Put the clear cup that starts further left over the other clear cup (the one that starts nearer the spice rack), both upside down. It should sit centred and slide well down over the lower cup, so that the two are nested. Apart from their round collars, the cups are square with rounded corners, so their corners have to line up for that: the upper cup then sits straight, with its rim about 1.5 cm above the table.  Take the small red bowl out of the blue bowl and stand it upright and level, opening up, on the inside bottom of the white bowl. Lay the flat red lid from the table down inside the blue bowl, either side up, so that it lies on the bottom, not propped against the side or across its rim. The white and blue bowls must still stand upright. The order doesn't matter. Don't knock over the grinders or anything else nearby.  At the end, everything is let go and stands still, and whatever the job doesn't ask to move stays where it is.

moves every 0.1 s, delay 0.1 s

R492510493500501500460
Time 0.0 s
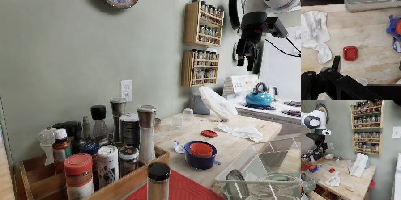C512 R595502420484597483421477443087e680428338

R483521486501501499460
R475530480501502499460
R477527481501502499460
R476528480501502500460
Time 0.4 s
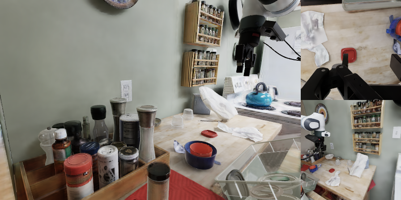C512 R592508417485598484421478443060e680428338

R475528480501503500464
R472531478501504500473
R477525482501503500482
R477526481501503500492
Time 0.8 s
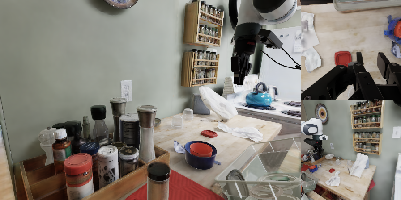C512 R585516411486598485420480443023e679427339

R475527480501503500500
R472531478501504500500
R477526481501503500500
R476527481501503500500
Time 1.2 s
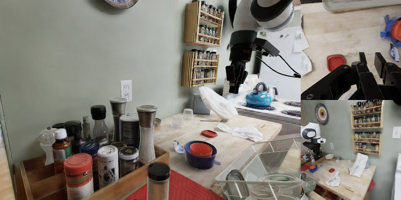C512 R578524406486598487419481444019e676425341

R475528481501503500500
R472531478501504500500
R477526481500503500500
R476528481500503499500
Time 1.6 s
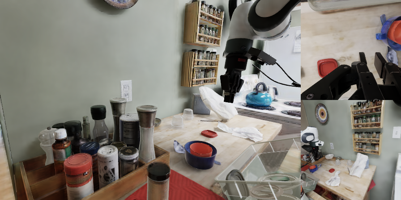C512 R572532400486598489419483445019e672423345

R475529481500503499500
R472532478501504499500
R476527481500503500500
R476529480500503500500
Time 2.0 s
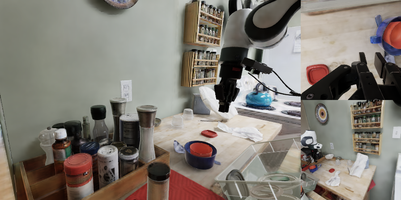C512 R565540395487599491418484445020e665421349

R474529480500503500500
R472531478500504499500
R475526480500503499500
R475523481499503499500
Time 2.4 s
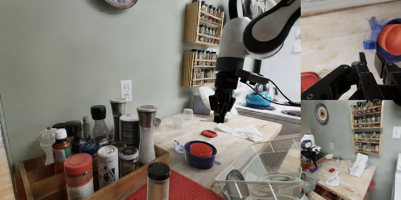C512 R560549389488599493417486446019e657419354

R477520485499503500500
R478517487
R481515489
R483512490
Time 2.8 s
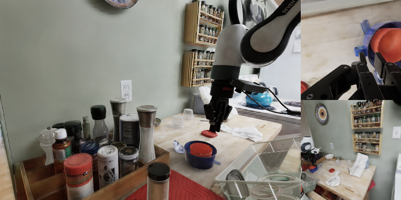C512 R555555385488599493416486448019e649418358

R485509492500502500500
R487507493
R488506494
R489506495
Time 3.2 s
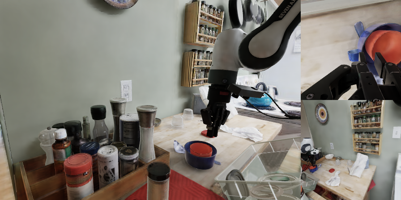C512 R552558383488599492415486449019e644418361

R489506495
R490505497
R492503498
R493501499
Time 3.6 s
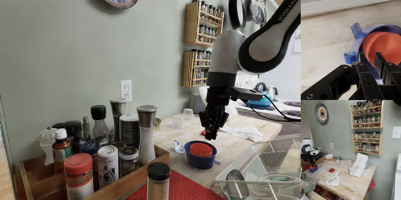C512 R550560381488599492415486449020e642419362

R494500500
R495499500
R495499500
R496499500
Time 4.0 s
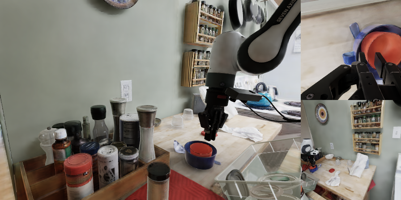C512 R550561381488599492415486449019e641419363

R497499501
hold
hold
R501500502
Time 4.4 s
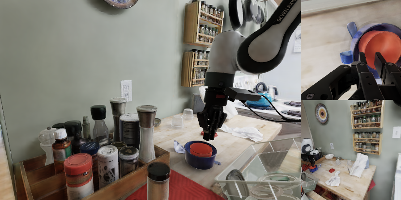C512 R549560381488599493415486449019e640419363

R501500502
hold
hold
hold
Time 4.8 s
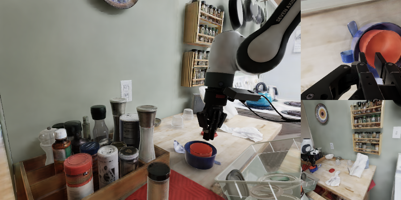C512 R549560381488599493415486450020e640419363

hold
R499505498
R498509496
R497514496
R497517497
R497518498
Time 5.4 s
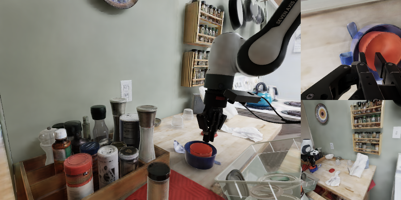C512 R548562381488599493415486449020e638419364

R497517499
R497514499
R497512499
R497510499
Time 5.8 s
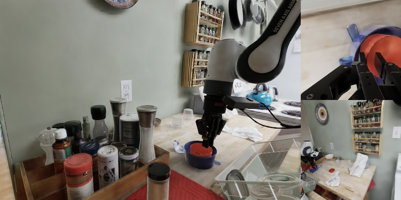C512 R548567380488599493415486449020e634420367

R497510499
R498508499
R499508499
R499508499
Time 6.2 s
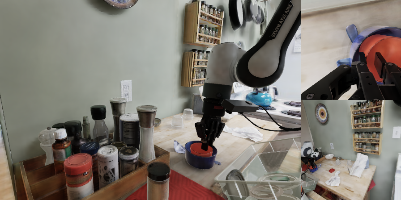C512 R547569380488599493415486449020e631421369

R499506500
R499504500
R500502500
hold
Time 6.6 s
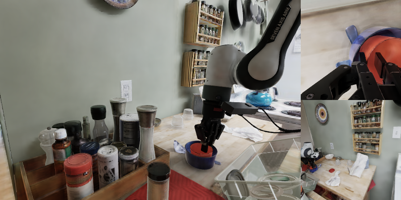C512 R547571380488599493415486449020e630421370

hold
hold
R501500501501501499480
R502500502501501499480
R502500502500500500484
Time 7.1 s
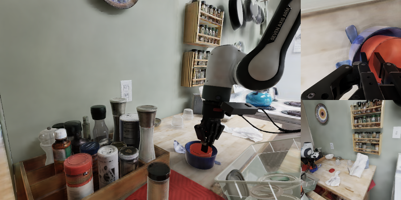C512 R547571380488599493415486449011e630421370

R502500502500500500493
R502500502
R502500501
R502494501
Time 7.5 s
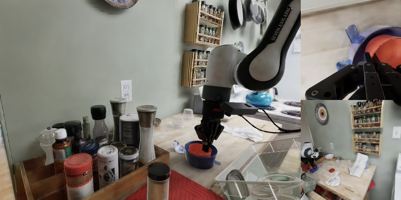C512 R547571380488599493415487450004e630421370

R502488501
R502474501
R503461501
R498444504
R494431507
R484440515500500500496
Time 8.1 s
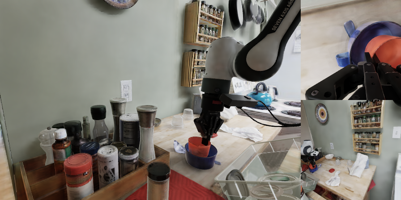C512 R546563381489599494414487451004e635420366

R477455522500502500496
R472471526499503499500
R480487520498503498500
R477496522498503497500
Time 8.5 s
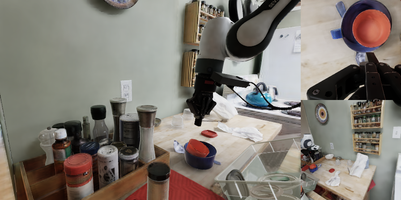C512 R539549388486599496413486452000e641419362

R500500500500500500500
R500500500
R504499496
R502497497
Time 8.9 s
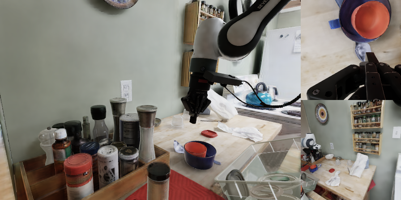C512 R537549391487599495413486454000e639419365

R502497497
R504500494500501501520
R507504491500503500520
R512511483500507500517
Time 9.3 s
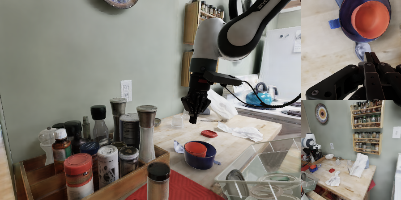C512 R537549391487599495412486454007e639419365

R516516477500510500508
R514514478500509500500
R515514479499509500500
R513511482499508500500
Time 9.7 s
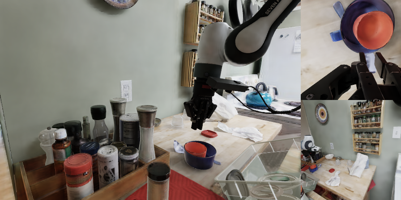C512 R540554387487599496409487460020e639419364

R512510484499508501500
R510508485499507501500
R509507486499507501500
R508505487500506501500
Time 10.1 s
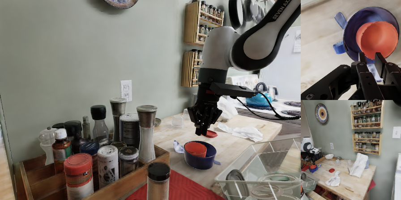C512 R543557383487599496407487466020e638419364

R507505488500505501500
R507504488499505500500
R507504488499505500500
R505503490499504500500
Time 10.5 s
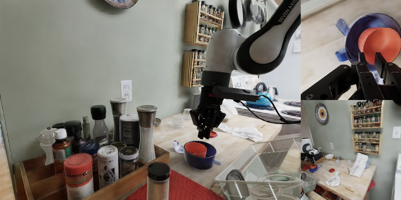C512 R545559381487599497406487470020e638419363

R503501492499503501500
R502500493
R502499493
R502499494
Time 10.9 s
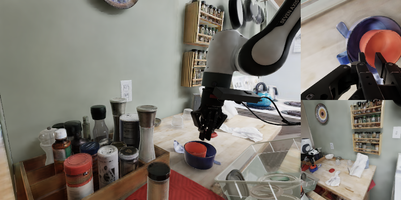C512 R545560381487599497405487471020e638419363

R502499494
R502499495
R502498497
R501498499
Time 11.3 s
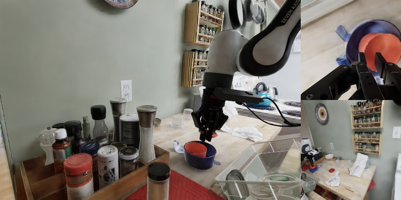C512 R545560379487599496405486472020e639419363

R501498501
R501499501
R501499501
hold
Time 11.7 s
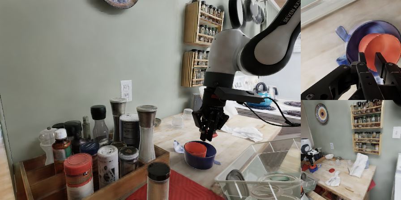C512 R546560379486599497405486473020e639419362

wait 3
R499505502
R499510503
R498514503
R497518502
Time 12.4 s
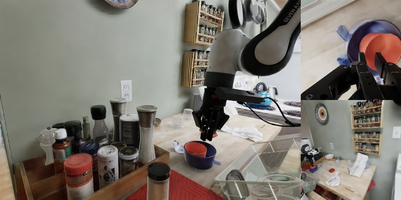C512 R546560379486599497405486473020e639419362

R496520502
R495521502
R495521502
R495520503
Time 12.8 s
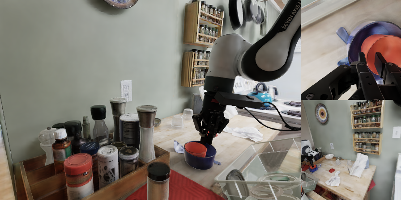C512 R546564379486599497405486473020e636419365

R495517503
R495516504
R494515504
R494514504
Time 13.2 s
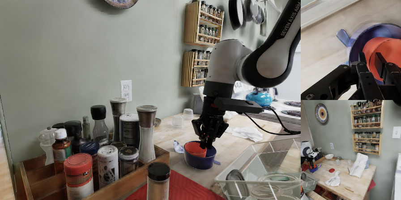C512 R546567379486599497405486473020e633420368

R494513504
R494512503
R494510503
R493508503
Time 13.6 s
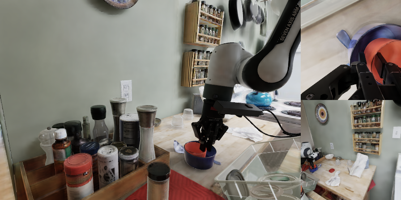C512 R546570379486599497405486473020e631421369

R493506503
R493505504
R493505504
R493505504
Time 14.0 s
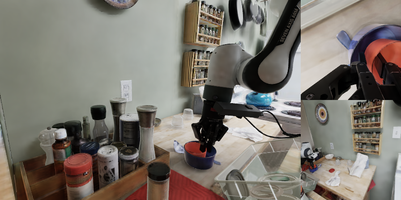C512 R546570379487599497405486473020e630421370

R494505503
R495504501
R497503500
R499501499
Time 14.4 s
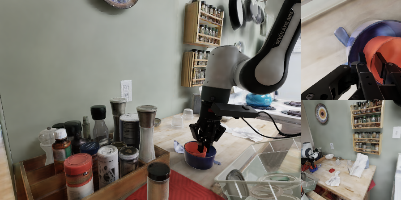C512 R544571380487599497405486473020e628422372

hold
R501498498
R501498499
R501498499
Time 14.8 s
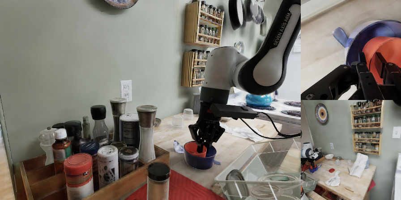C512 R544572380487599496405486473020e627422373

R501498501
R502498501
R502498501
R502498501
R502498501
R502498501501500500479
R502499500501500500479
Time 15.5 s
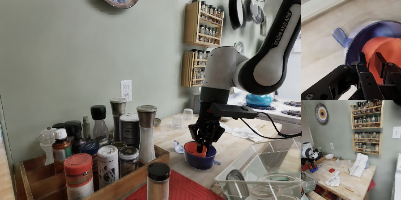C512 R544572380486599496405486473018e627422373

R503500500501500499483
R503500500501500499492
R502500500500500499495
R502500500500500500495
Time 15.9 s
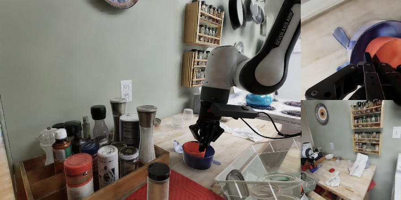C512 R544571380486599497405486473004e628422372

R501500500500500500495
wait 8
R500494499
R501489499
R502476499
R504465498
R503449499
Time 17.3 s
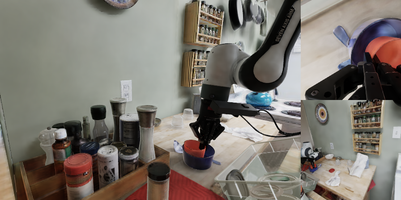C512 R544569380486599497404486474004e631421370

R502437501
R491443510
R480454519
R472467526
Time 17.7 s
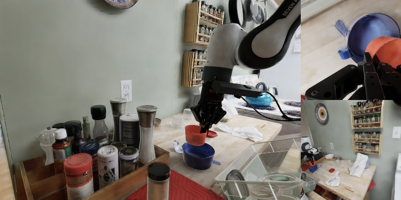C512 R544554382486599498404486474004e642419361

R466485531
R462496537498498497495
R458505538498498497495
R464510530497498497495
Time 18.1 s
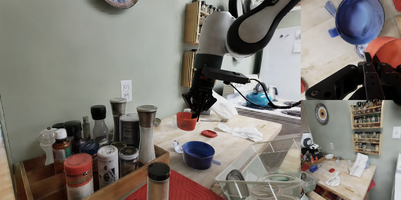C512 R537546390485599500405485474004e642419362

R462512530497499497495
R461511530497499497495
R457509534498500498495
R464508528
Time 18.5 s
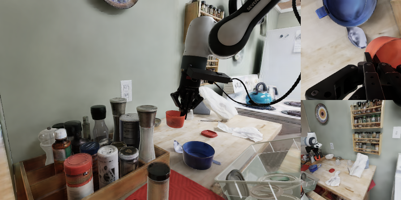C512 R528546398486599499405486472004e633420370

R463510530
R462510531498500498495
R458510535
R465510530
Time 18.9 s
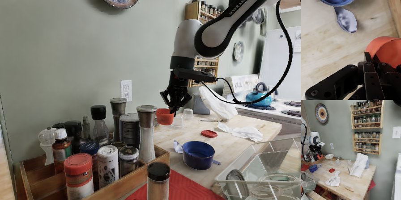C512 R519547406486599498405486472004e626423378

R463512531498500497495
R462513533499500497495
R458512536
R464512530
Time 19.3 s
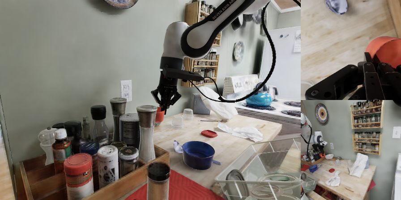C512 R510547414486599498405486472004e620427385

R463513530
R461514531
R459514533
R464514529
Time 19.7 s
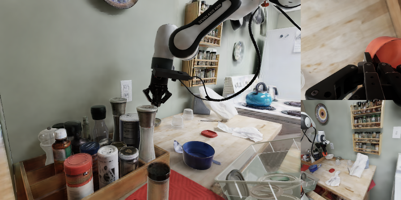C512 R501547422486599498405486472004e613432391

R467515527
R471516524
R473515522
R476514520
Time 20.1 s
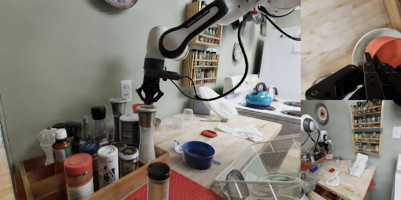C512 R494547428486599498405486473004e608438395

R480514518
R483514516
R486514515
R487514514
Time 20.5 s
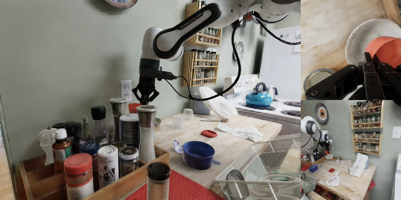C512 R489547432486599497405486474004e604442398

R488514513
R488514513
R490514512
R492515510
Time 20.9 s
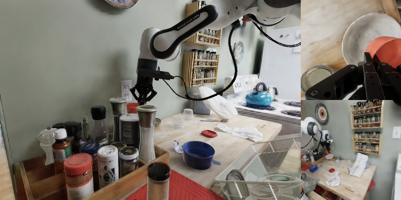C512 R487547434486599497404486474004e603444399

R495515508
R496514507500498497495
R497514507500498497495
R497513507
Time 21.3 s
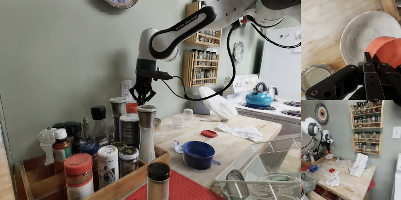C512 R486548434487599497404487474004e601445399

R497512506
R497510504
R498505502
hold
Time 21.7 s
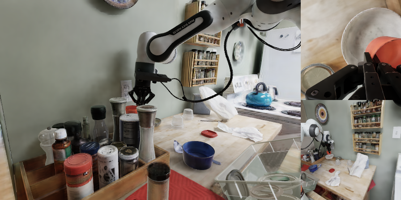C512 R485551436489599497405488473004e599448400

R501497500
R502496499
R502497499
R503498499
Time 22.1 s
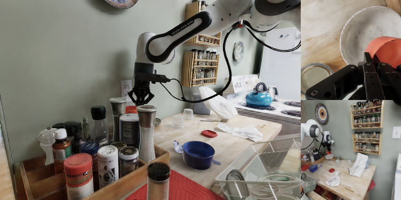C512 R484551436489599497405488472004e599449401

R503498499
R503498499
R503498499
R503498499
R503499499
R503500499
R503501499
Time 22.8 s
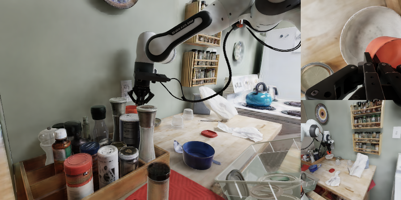C512 R484551436489599497405489472004e599448401

R503501499
R502501499
hold
hold
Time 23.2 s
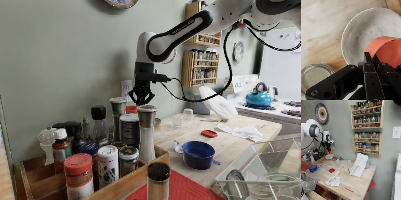C512 R485551436490599497405489472004e599448400

hold
hold
hold
hold
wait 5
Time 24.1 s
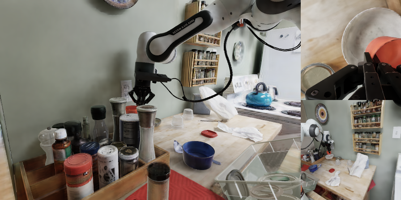C512 R485551436489599497405489472004e599448400

hold
R499509499
R499518498
R499526498
R498532499
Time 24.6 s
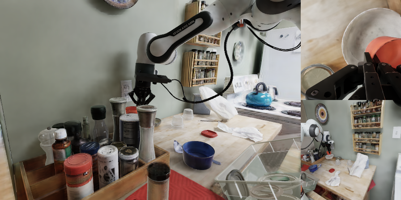C512 R486553436489599497405489472004e599448400

R497526500
R496525500
R495521500
R494520500
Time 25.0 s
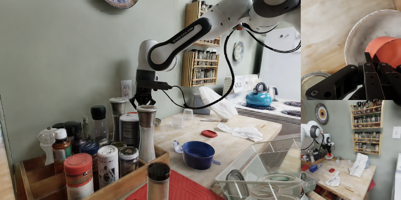C512 R486560436489599496405488473004e598450401

R494516500
R494515500
R495514500
R495515500
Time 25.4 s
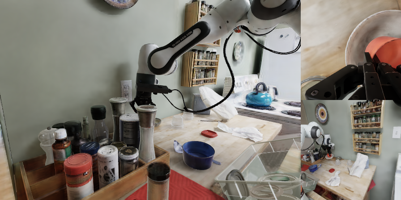C512 R486564435489599496404488473004e597452402

R495515500
R495514501
R494513501
R494510501
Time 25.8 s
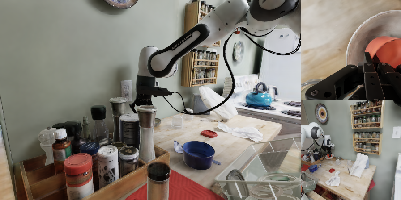C512 R486566435489599496404488473004e597452403

R494508500
R494506500
R494506501
R494506501502500500514
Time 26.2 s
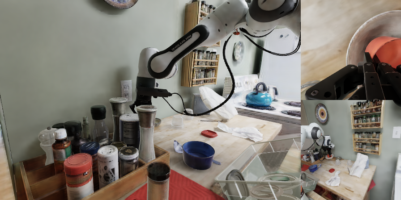C512 R486567435489599496404488473004e596453403

R494505501502500500509
R495505501502500500508
R496504501
R496502502
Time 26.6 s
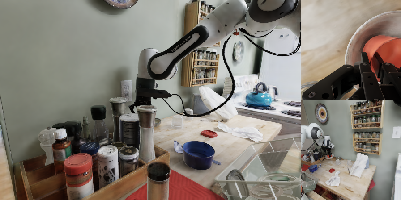C512 R486568435488599497405488473013e596453402

R497500502
R498499502
hold
hold
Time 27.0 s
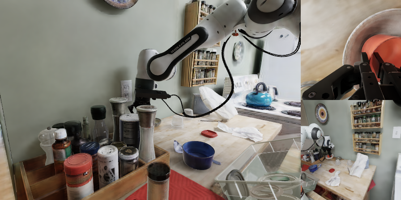C512 R485569436488599498404488473013e595454402

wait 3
R502495499
R502490500
R504478500
R506467500
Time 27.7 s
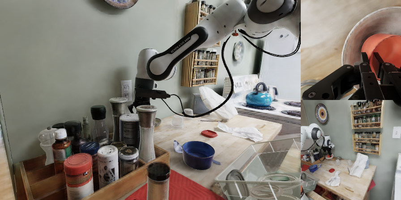C512 R484568436488599498404488473013e595454402

R519456504501500499540
R530450508503501498540
R544461514505502498540
R555475517507503498540
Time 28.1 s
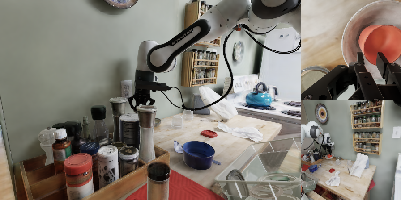C512 R485558439487599501404488473030e598450401

R562489518509503497536
R552497512508502498528
R551500511508502499519
R551499512508502500510
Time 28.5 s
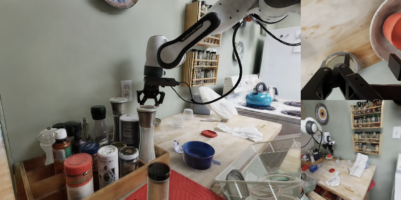C512 R497554446490599509403493475065e604442398

R555499516509503500500
R548497512508503500500
R549496512508503500500
R550496512508502500500
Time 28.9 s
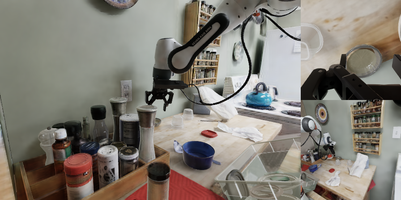C512 R508555452491598518403496478070e609437396

R552497513509502500500
R546497509507502501500
R542497506507502501500
R537496503506502501500
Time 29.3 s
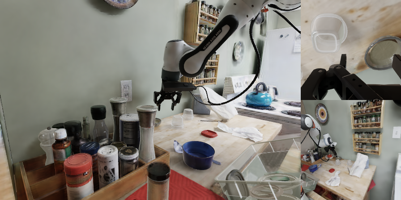C512 R519556458493596526402498480070e613433394

R533496502505501501500
R530496501504501501500
R526496499503500501500
R522496498503500500500
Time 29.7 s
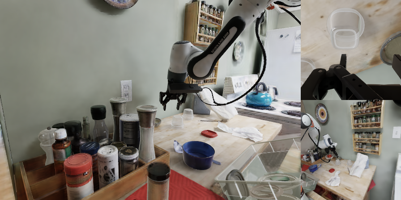C512 R527556462493595532402499482070e616431392

R520496497
R518496496502500501500
R517497496
R517497497502500501500
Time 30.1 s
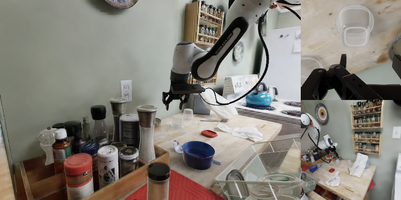C512 R530556463494594534402500482070e618430392

R516497496
R513496494
R510496493
R508496492
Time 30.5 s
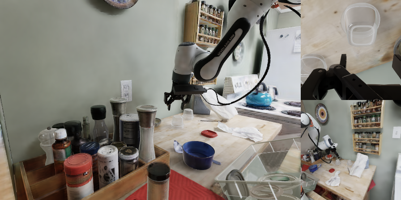C512 R532556464494593536401501483070e618430391

R508496492
R508496492
R508496493
R506496495
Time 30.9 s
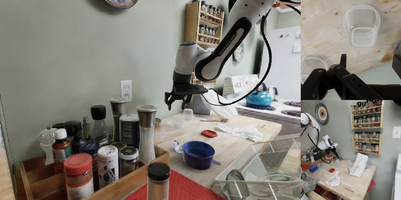C512 R533556463494593536402500482070e619429391

R503498497
hold
hold
R498502502
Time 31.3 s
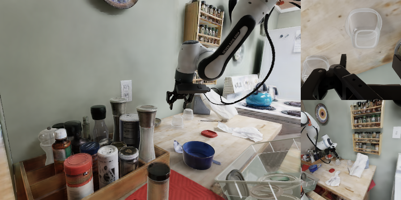C512 R535555462493593536402500482070e621428390

R498502502
R498501502
R498501502
R498501502
R498501502
R498501502
R498501502
R498509501500496500500
R499517500500493500500
R500525500500493500500
R502529499500495499500
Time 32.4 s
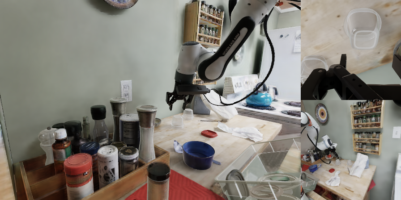C512 R534557462492593536402499480070e620429390

R502523499500497499500
R501519499
R500515499
R499513499
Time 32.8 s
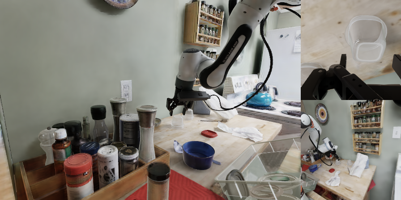C512 R535564462491593535403500476070e617431393

R499511500
R499510500
R499510500
R499510501
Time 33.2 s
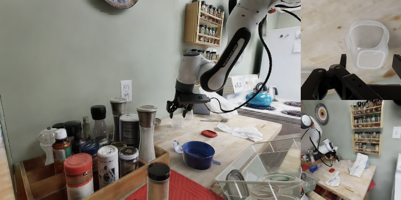C512 R535567462491593535403500476070e615432394

R498508501
R498507501
R498505501
R498504501
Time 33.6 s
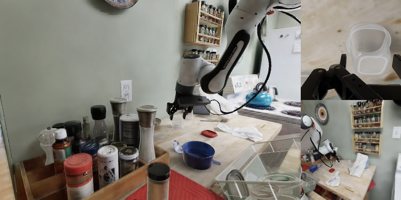C512 R535569461491593535403500476070e614433394

R498502501
R498501502
R498501502
R498501501
R498501501
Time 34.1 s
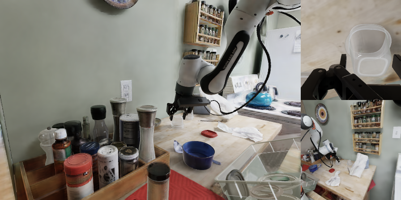C512 R535570462491593535403500476070e614434395

hold
hold
hold
hold
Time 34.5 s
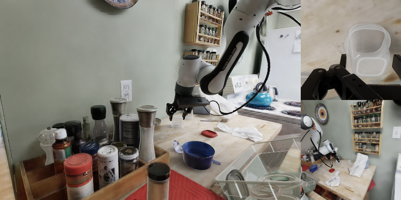C512 R535570462491593536403500476070e613434395

R500500500500500500460
R500500500500500500460
R500500500499500500460
R500500500499500500460
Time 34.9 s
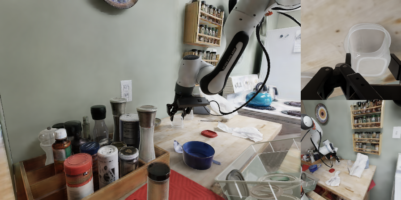C512 R535570462491593536403500476055e613434395

R501500499499500500460
R501500499499500500460
R501500499499500500460
R501499499
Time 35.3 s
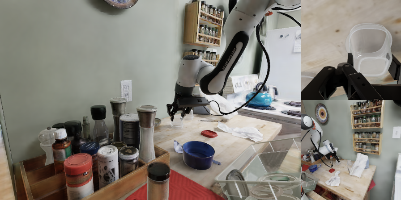C512 R535570462491593536403500476052e613434395

R501494499
R501488499
R502474501
R504461503
R513457514
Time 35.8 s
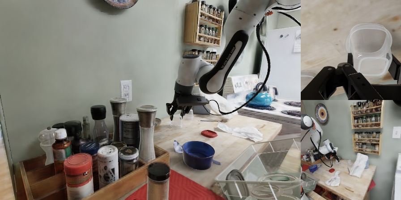C512 R534568462490593535403498477052e614433395

R521458523501498498490
R526465527
R531474530500498498490
R532480531499498498490
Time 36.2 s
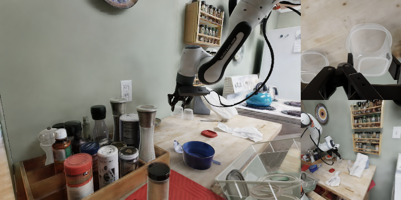C512 R537558470489593536403498476052e620430393

R532484532499498498490
R525487522
R523487524
R521486526499497499490
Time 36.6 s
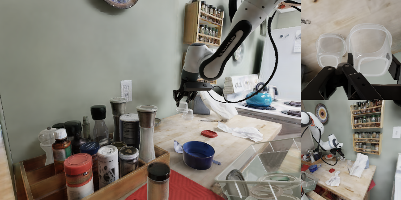C512 R545554481490593536403499476052e623429395

R522484530499497499490
R519485525
R518487523
R514489517
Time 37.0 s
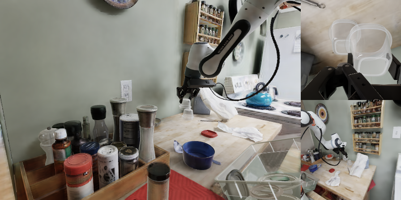C512 R551551490490593535403499474052e626429397

R512490515
R511491513
R510493511499498499490
R509494508
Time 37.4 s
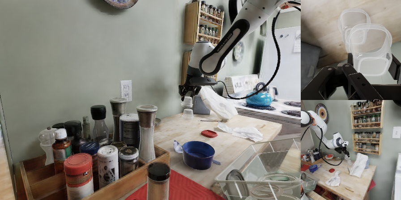C512 R555549495489593536404499474052e627429398

R507495507
R506496506
R506496506
R506496506
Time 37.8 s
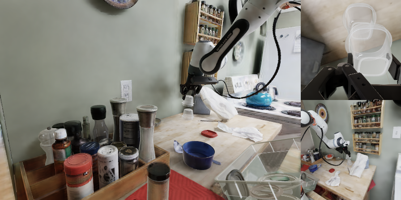C512 R557548498489593536404499473052e628429399

R505497504
R503498502
R502499500
hold
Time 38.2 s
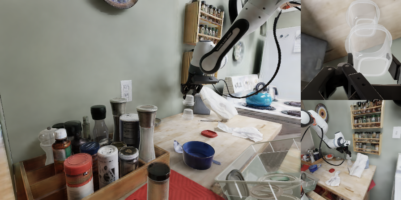C512 R558547500488593536404498473052e628429399

hold
hold
hold
hold
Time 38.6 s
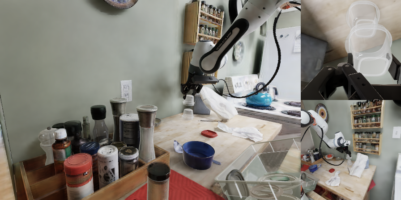C512 R558547499489593535404499472052e628429399

hold
hold
hold
hold
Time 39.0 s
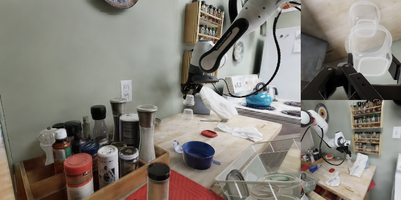C512 R558547499489593534404499472052e628429399

R499508499
R499516498500501500490
R499524499
R498528499
R497529501
R497528502503501501490
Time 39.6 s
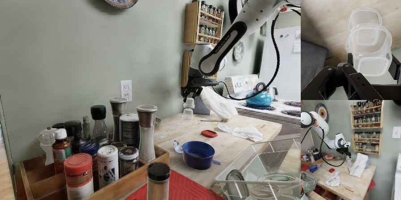C512 R558553498490594532404500472052e627431401

R498520503503501501490
R498518503503501501490
R497515502503501501490
R497513502503501501490
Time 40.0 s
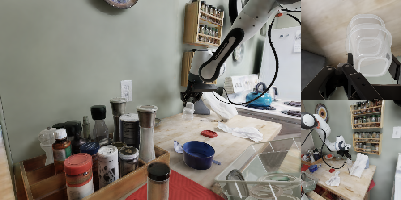C512 R559560498490594532404499472052e624433404

R497511502503501501490
R497510502503501501490
R497509503503501501490
R497509503503501501490
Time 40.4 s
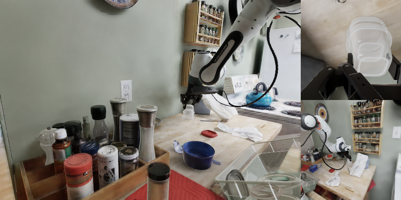C512 R559563498490594532404499472052e623435406

R496508503503501501490
R496507503504501500490
R496506503504501500490
R496504502503501501490
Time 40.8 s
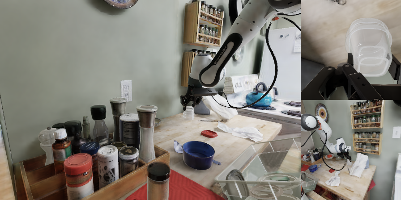C512 R559566498490594532404500472052e622436407

R496502502503501501490
R497501503503501501490
R497501502503501501490
R497501502503501501515
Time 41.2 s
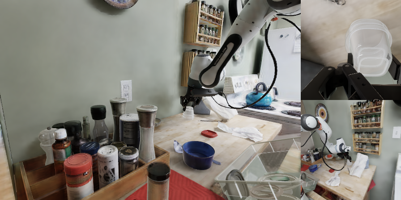C512 R558566498490594533404500472052e622436407

R497501501502501501515
R498501500501500501515
R500500500501500500509
hold
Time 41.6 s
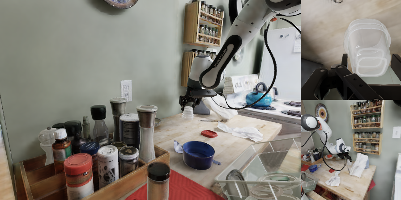C512 R558567499490593535404499473067e621436407

hold
hold
hold
R501495497
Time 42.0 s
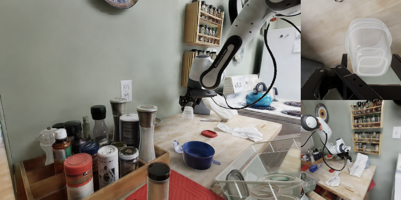C512 R558566499490593535404500473067e621436407

R501491496
R503481491
R504472487
R508470472497498499516
R513471458495496497516
R513479459494496497513
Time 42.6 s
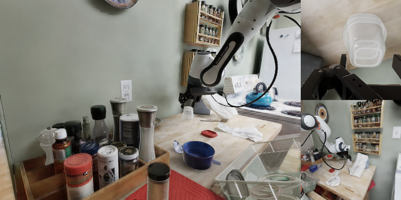C512 R557561498489593536404499472075e622434404

R515488453493494496500
R517496449491492496500
R518501446490491495500
R518503443490490495500
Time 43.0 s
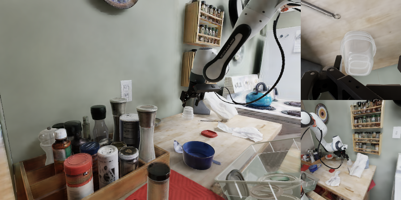C512 R558559487490595531405501468083e626429398

R519502443490490495500
R519501443490490495500
R520501443490490495500
R520500444491489496500
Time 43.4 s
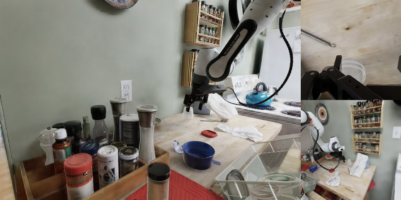C512 R561562472492597522409502459083e629426394

R519500444491489496500
R520500444491490496500
R520500445491490495500
R519499448491490496500
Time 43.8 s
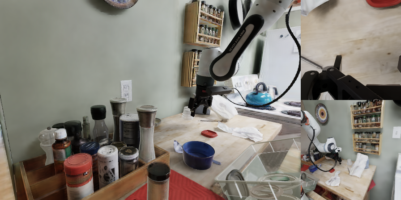C512 R564564457494599514413501451083e631424389

R515497459493492497500
R514497464494493497500
R512496468494494497500
R511497470494494498500
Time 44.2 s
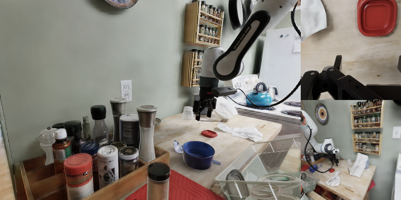C512 R567566447496600508416501445083e633423385

R509496472495495498500
R508496475496495498500
R508495478496496499500
R507495480496496499500
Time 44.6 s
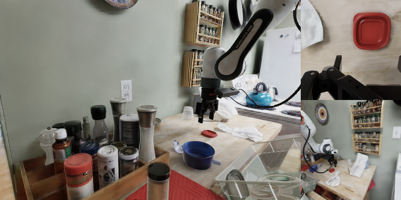C512 R568567441498600505419501442083e634422383

R508495481496497499500
R507495481496497499500
R507494482496497499500
R506494484497497499500
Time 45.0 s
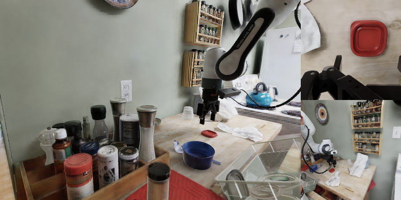C512 R569567438499600503420501441083e634422382

R505493487497497499500
R505493490498498500500
R505493491
R505494491
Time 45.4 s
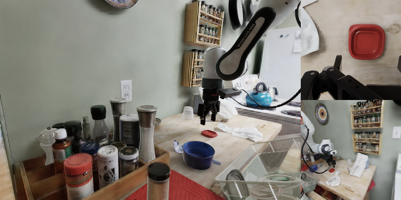C512 R569567437499600502420501440083e634421382

R505494491
R504494493
R503495496
R502497498
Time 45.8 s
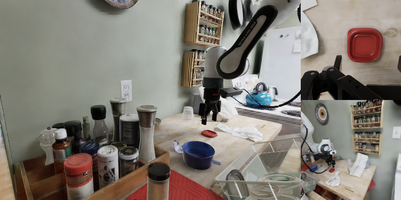C512 R569566435499600501421500439083e635421380

hold
hold
R500502502
R500502502
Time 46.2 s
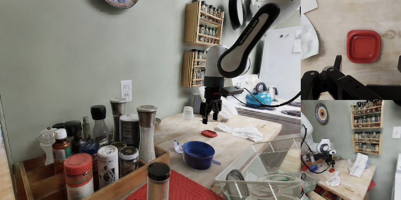C512 R570565434499600500421499439083e636420379

R500501502
R499501502
R499501501
R499501501
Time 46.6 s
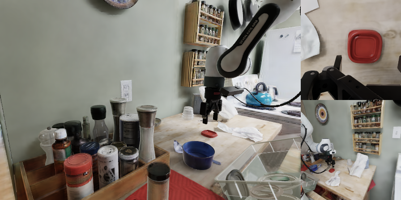C512 R570565434499600500421499439083e636421379

R498501501
R499501501
R499509501500499500500
R499517500500498500500
R499524500
R498527502
R498523503
R498521504
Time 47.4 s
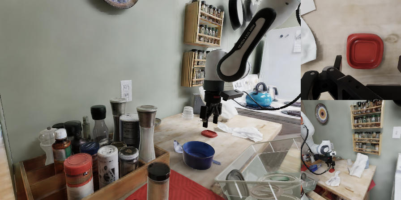C512 R570570433499600499422499438083e634422382

R498518504
R498515505
R498513505
R498512506
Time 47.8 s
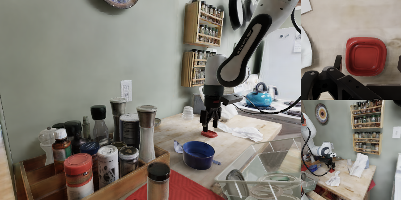C512 R570575433499600498422498437083e631423386

R498512506
R498512506
R498511506
R498510506
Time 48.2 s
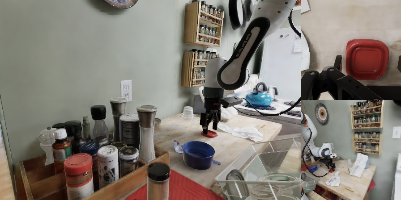C512 R571578433499600498423498436083e629424388

R497507506
R497505506
R497503506
R497503506
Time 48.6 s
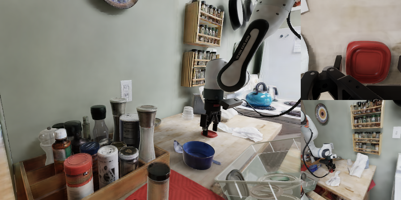C512 R571579433499600498423498436083e629425389

R497502506
R497503505
R498502502
R498501500
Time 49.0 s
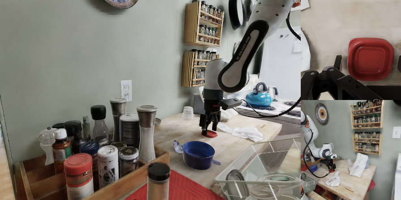C512 R571579434499600500422499437083e628425389

R498500499
R498500499
R499499499
hold
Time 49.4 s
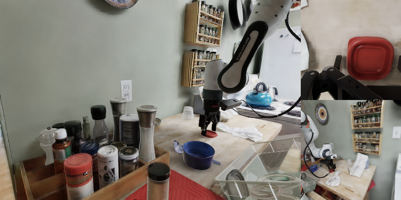C512 R570580434499600500422499437083e628425390

hold
hold
hold
R501500500500500500460
R501499499500500500460
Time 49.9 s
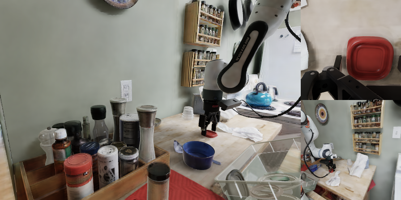C512 R570580434499600501422499437082e628425390

R501499499500500500460
R501499499500500500460
R501500499499500500460
R501499499499500500460
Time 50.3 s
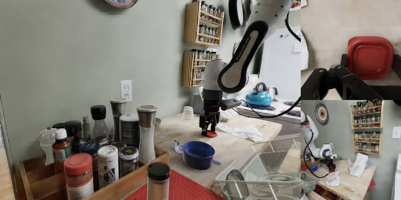C512 R570580434499600501422499437069e628425390

R501499499499500500460
hold
R501494499
R501489499
R499477496
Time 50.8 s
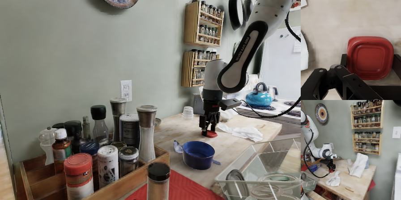C512 R570580434499600500422499438069e628425389

R497466492
R491463480
R486465469
R485471463
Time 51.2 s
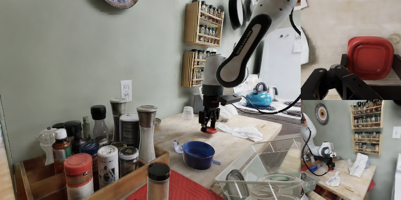C512 R568573433499600500422499438069e631423385

R484477457
R485480455
R485481454
R491486466
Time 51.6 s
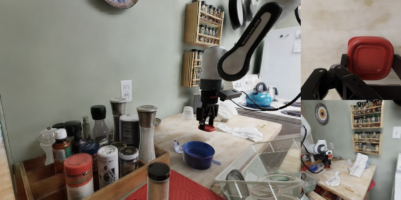C512 R561567421498600500423499436069e634421378

R490485466
R489485465
R486483459
R490485467
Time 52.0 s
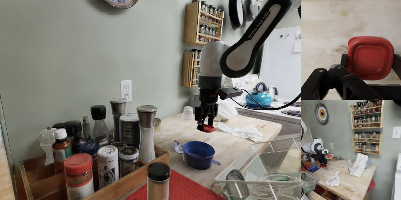C512 R557564412498600500423499436069e635420373

R488484466
R487483466
R483482461
R486485469
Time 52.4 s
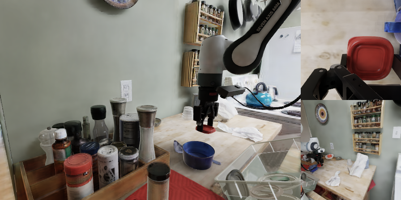C512 R552560402498600500423499436069e637419369

R485484467
R485484467
R483484465
R485486469
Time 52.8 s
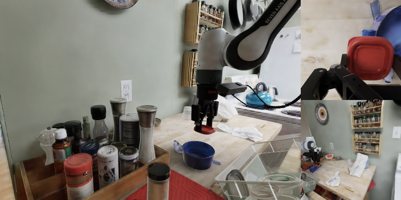C512 R548557392498600500423499436069e638419367

R487492472
R489497477
R491501480
R492503483
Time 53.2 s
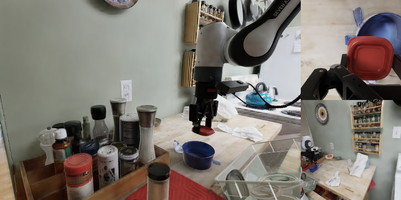C512 R544555384498600500423499437069e638419365

R491504486
R491504488
R491504489
R491505489
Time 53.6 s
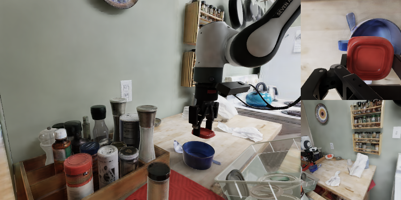C512 R543556381498600500422499437069e637419365

R490505489
R491504492
R492503494
R493502497
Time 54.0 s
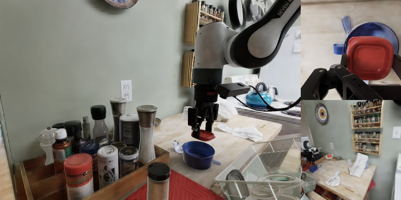C512 R542557378499600499422499437069e635420366

R494501498
R494501498
R494501499
R495501498
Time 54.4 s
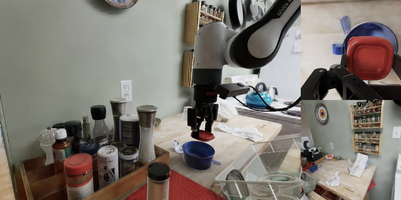C512 R541557378499600499422499437069e635420366

R496501499
R498501499
hold
hold
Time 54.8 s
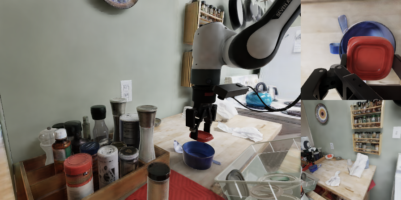C512 R540557377499600500422499437069e634420367

hold
hold
R498507499
R496515498
R497523498
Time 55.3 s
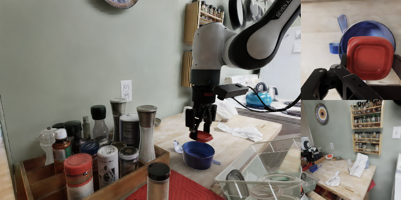C512 R540558378499600500422499437069e633420367

R498527498
R499522499
R500520500
R500516502
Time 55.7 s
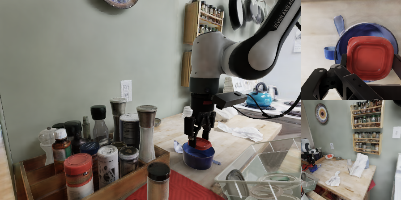C512 R539564376499600500422499437069e628422370

R500514504
R500511504
R500511504
R500510504
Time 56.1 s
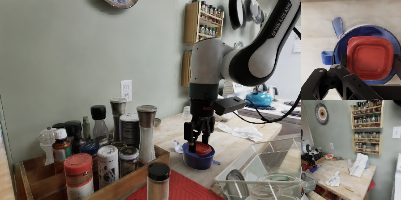C512 R539568376499600500422499437069e625423373

R500511504
R500508504
R500507503
R500506503
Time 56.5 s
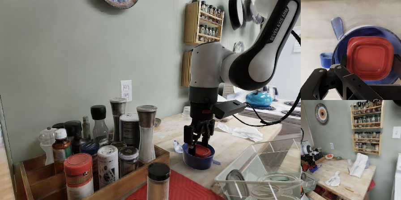C512 R539571376499600500422499437069e623424374

R500504503
R500503503
R500501503
R500501503
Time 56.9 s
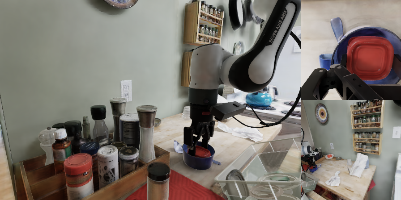C512 R539572376499600500422499437069e622424375

R500500503501500500514
R501500503
R501500503
R501500502500500500495
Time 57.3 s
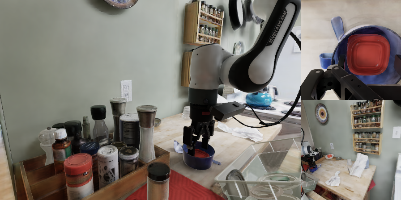C512 R539572377499600500422499437075e622424375

R501500501500500499493
R501500501500500499493
hold
hold
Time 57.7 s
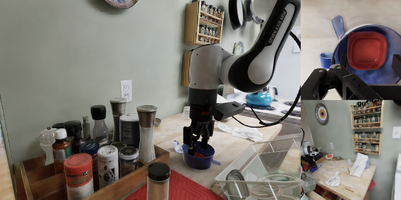C512 R539572377499600500422499438069e622424375

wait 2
R501496499
R501492500
R500484500
R501476499
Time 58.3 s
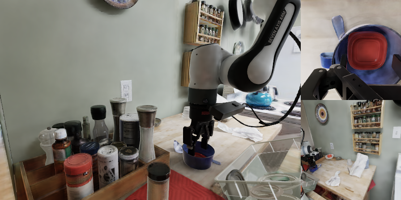C512 R539571377499600500422500438069e623424375

R502465499
R503456498
R504445498
R505439498
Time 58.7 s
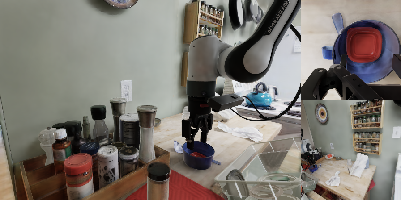C512 R538564378500600500421500438069e627422372

R506452498
R507469498
R507485497
R507495497
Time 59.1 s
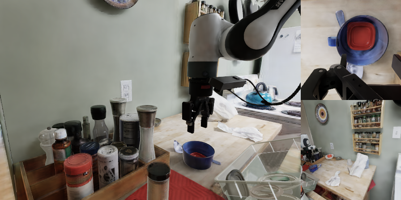C512 R537551378500600501422501438069e635420366

R507499497
R506499497
R506499498
R505498500
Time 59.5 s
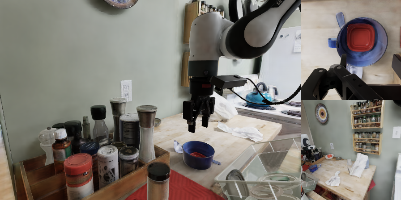C512 R538551377500600500422500438069e636419365

R504498501
R502498502
R501498502
R500499502
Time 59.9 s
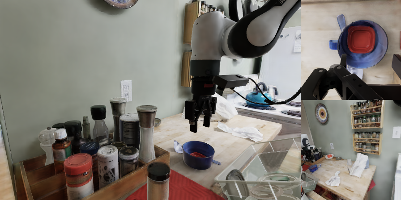C512 R539550377500600500422500437069e637419364

hold
hold
hold
hold
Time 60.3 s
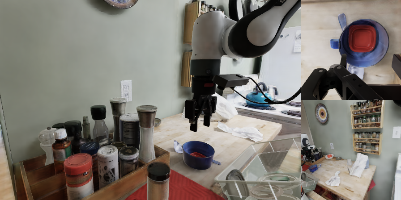C512 R539550377499600500422500437069e638419364

hold
hold
hold
hold
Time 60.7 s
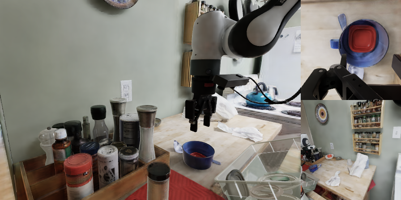C512 R539550377500600500422500437069e638419364

hold
hold
hold
hold
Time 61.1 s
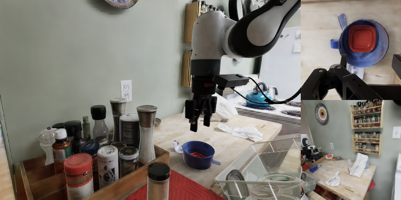C512 R539550377500600500422500437069e638419364

hold
hold
hold
hold
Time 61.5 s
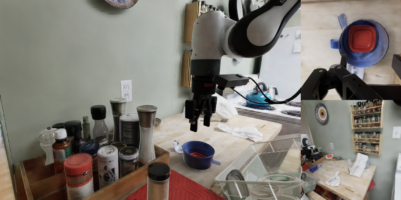C512 R539550377500600500422500437069e638419364

done
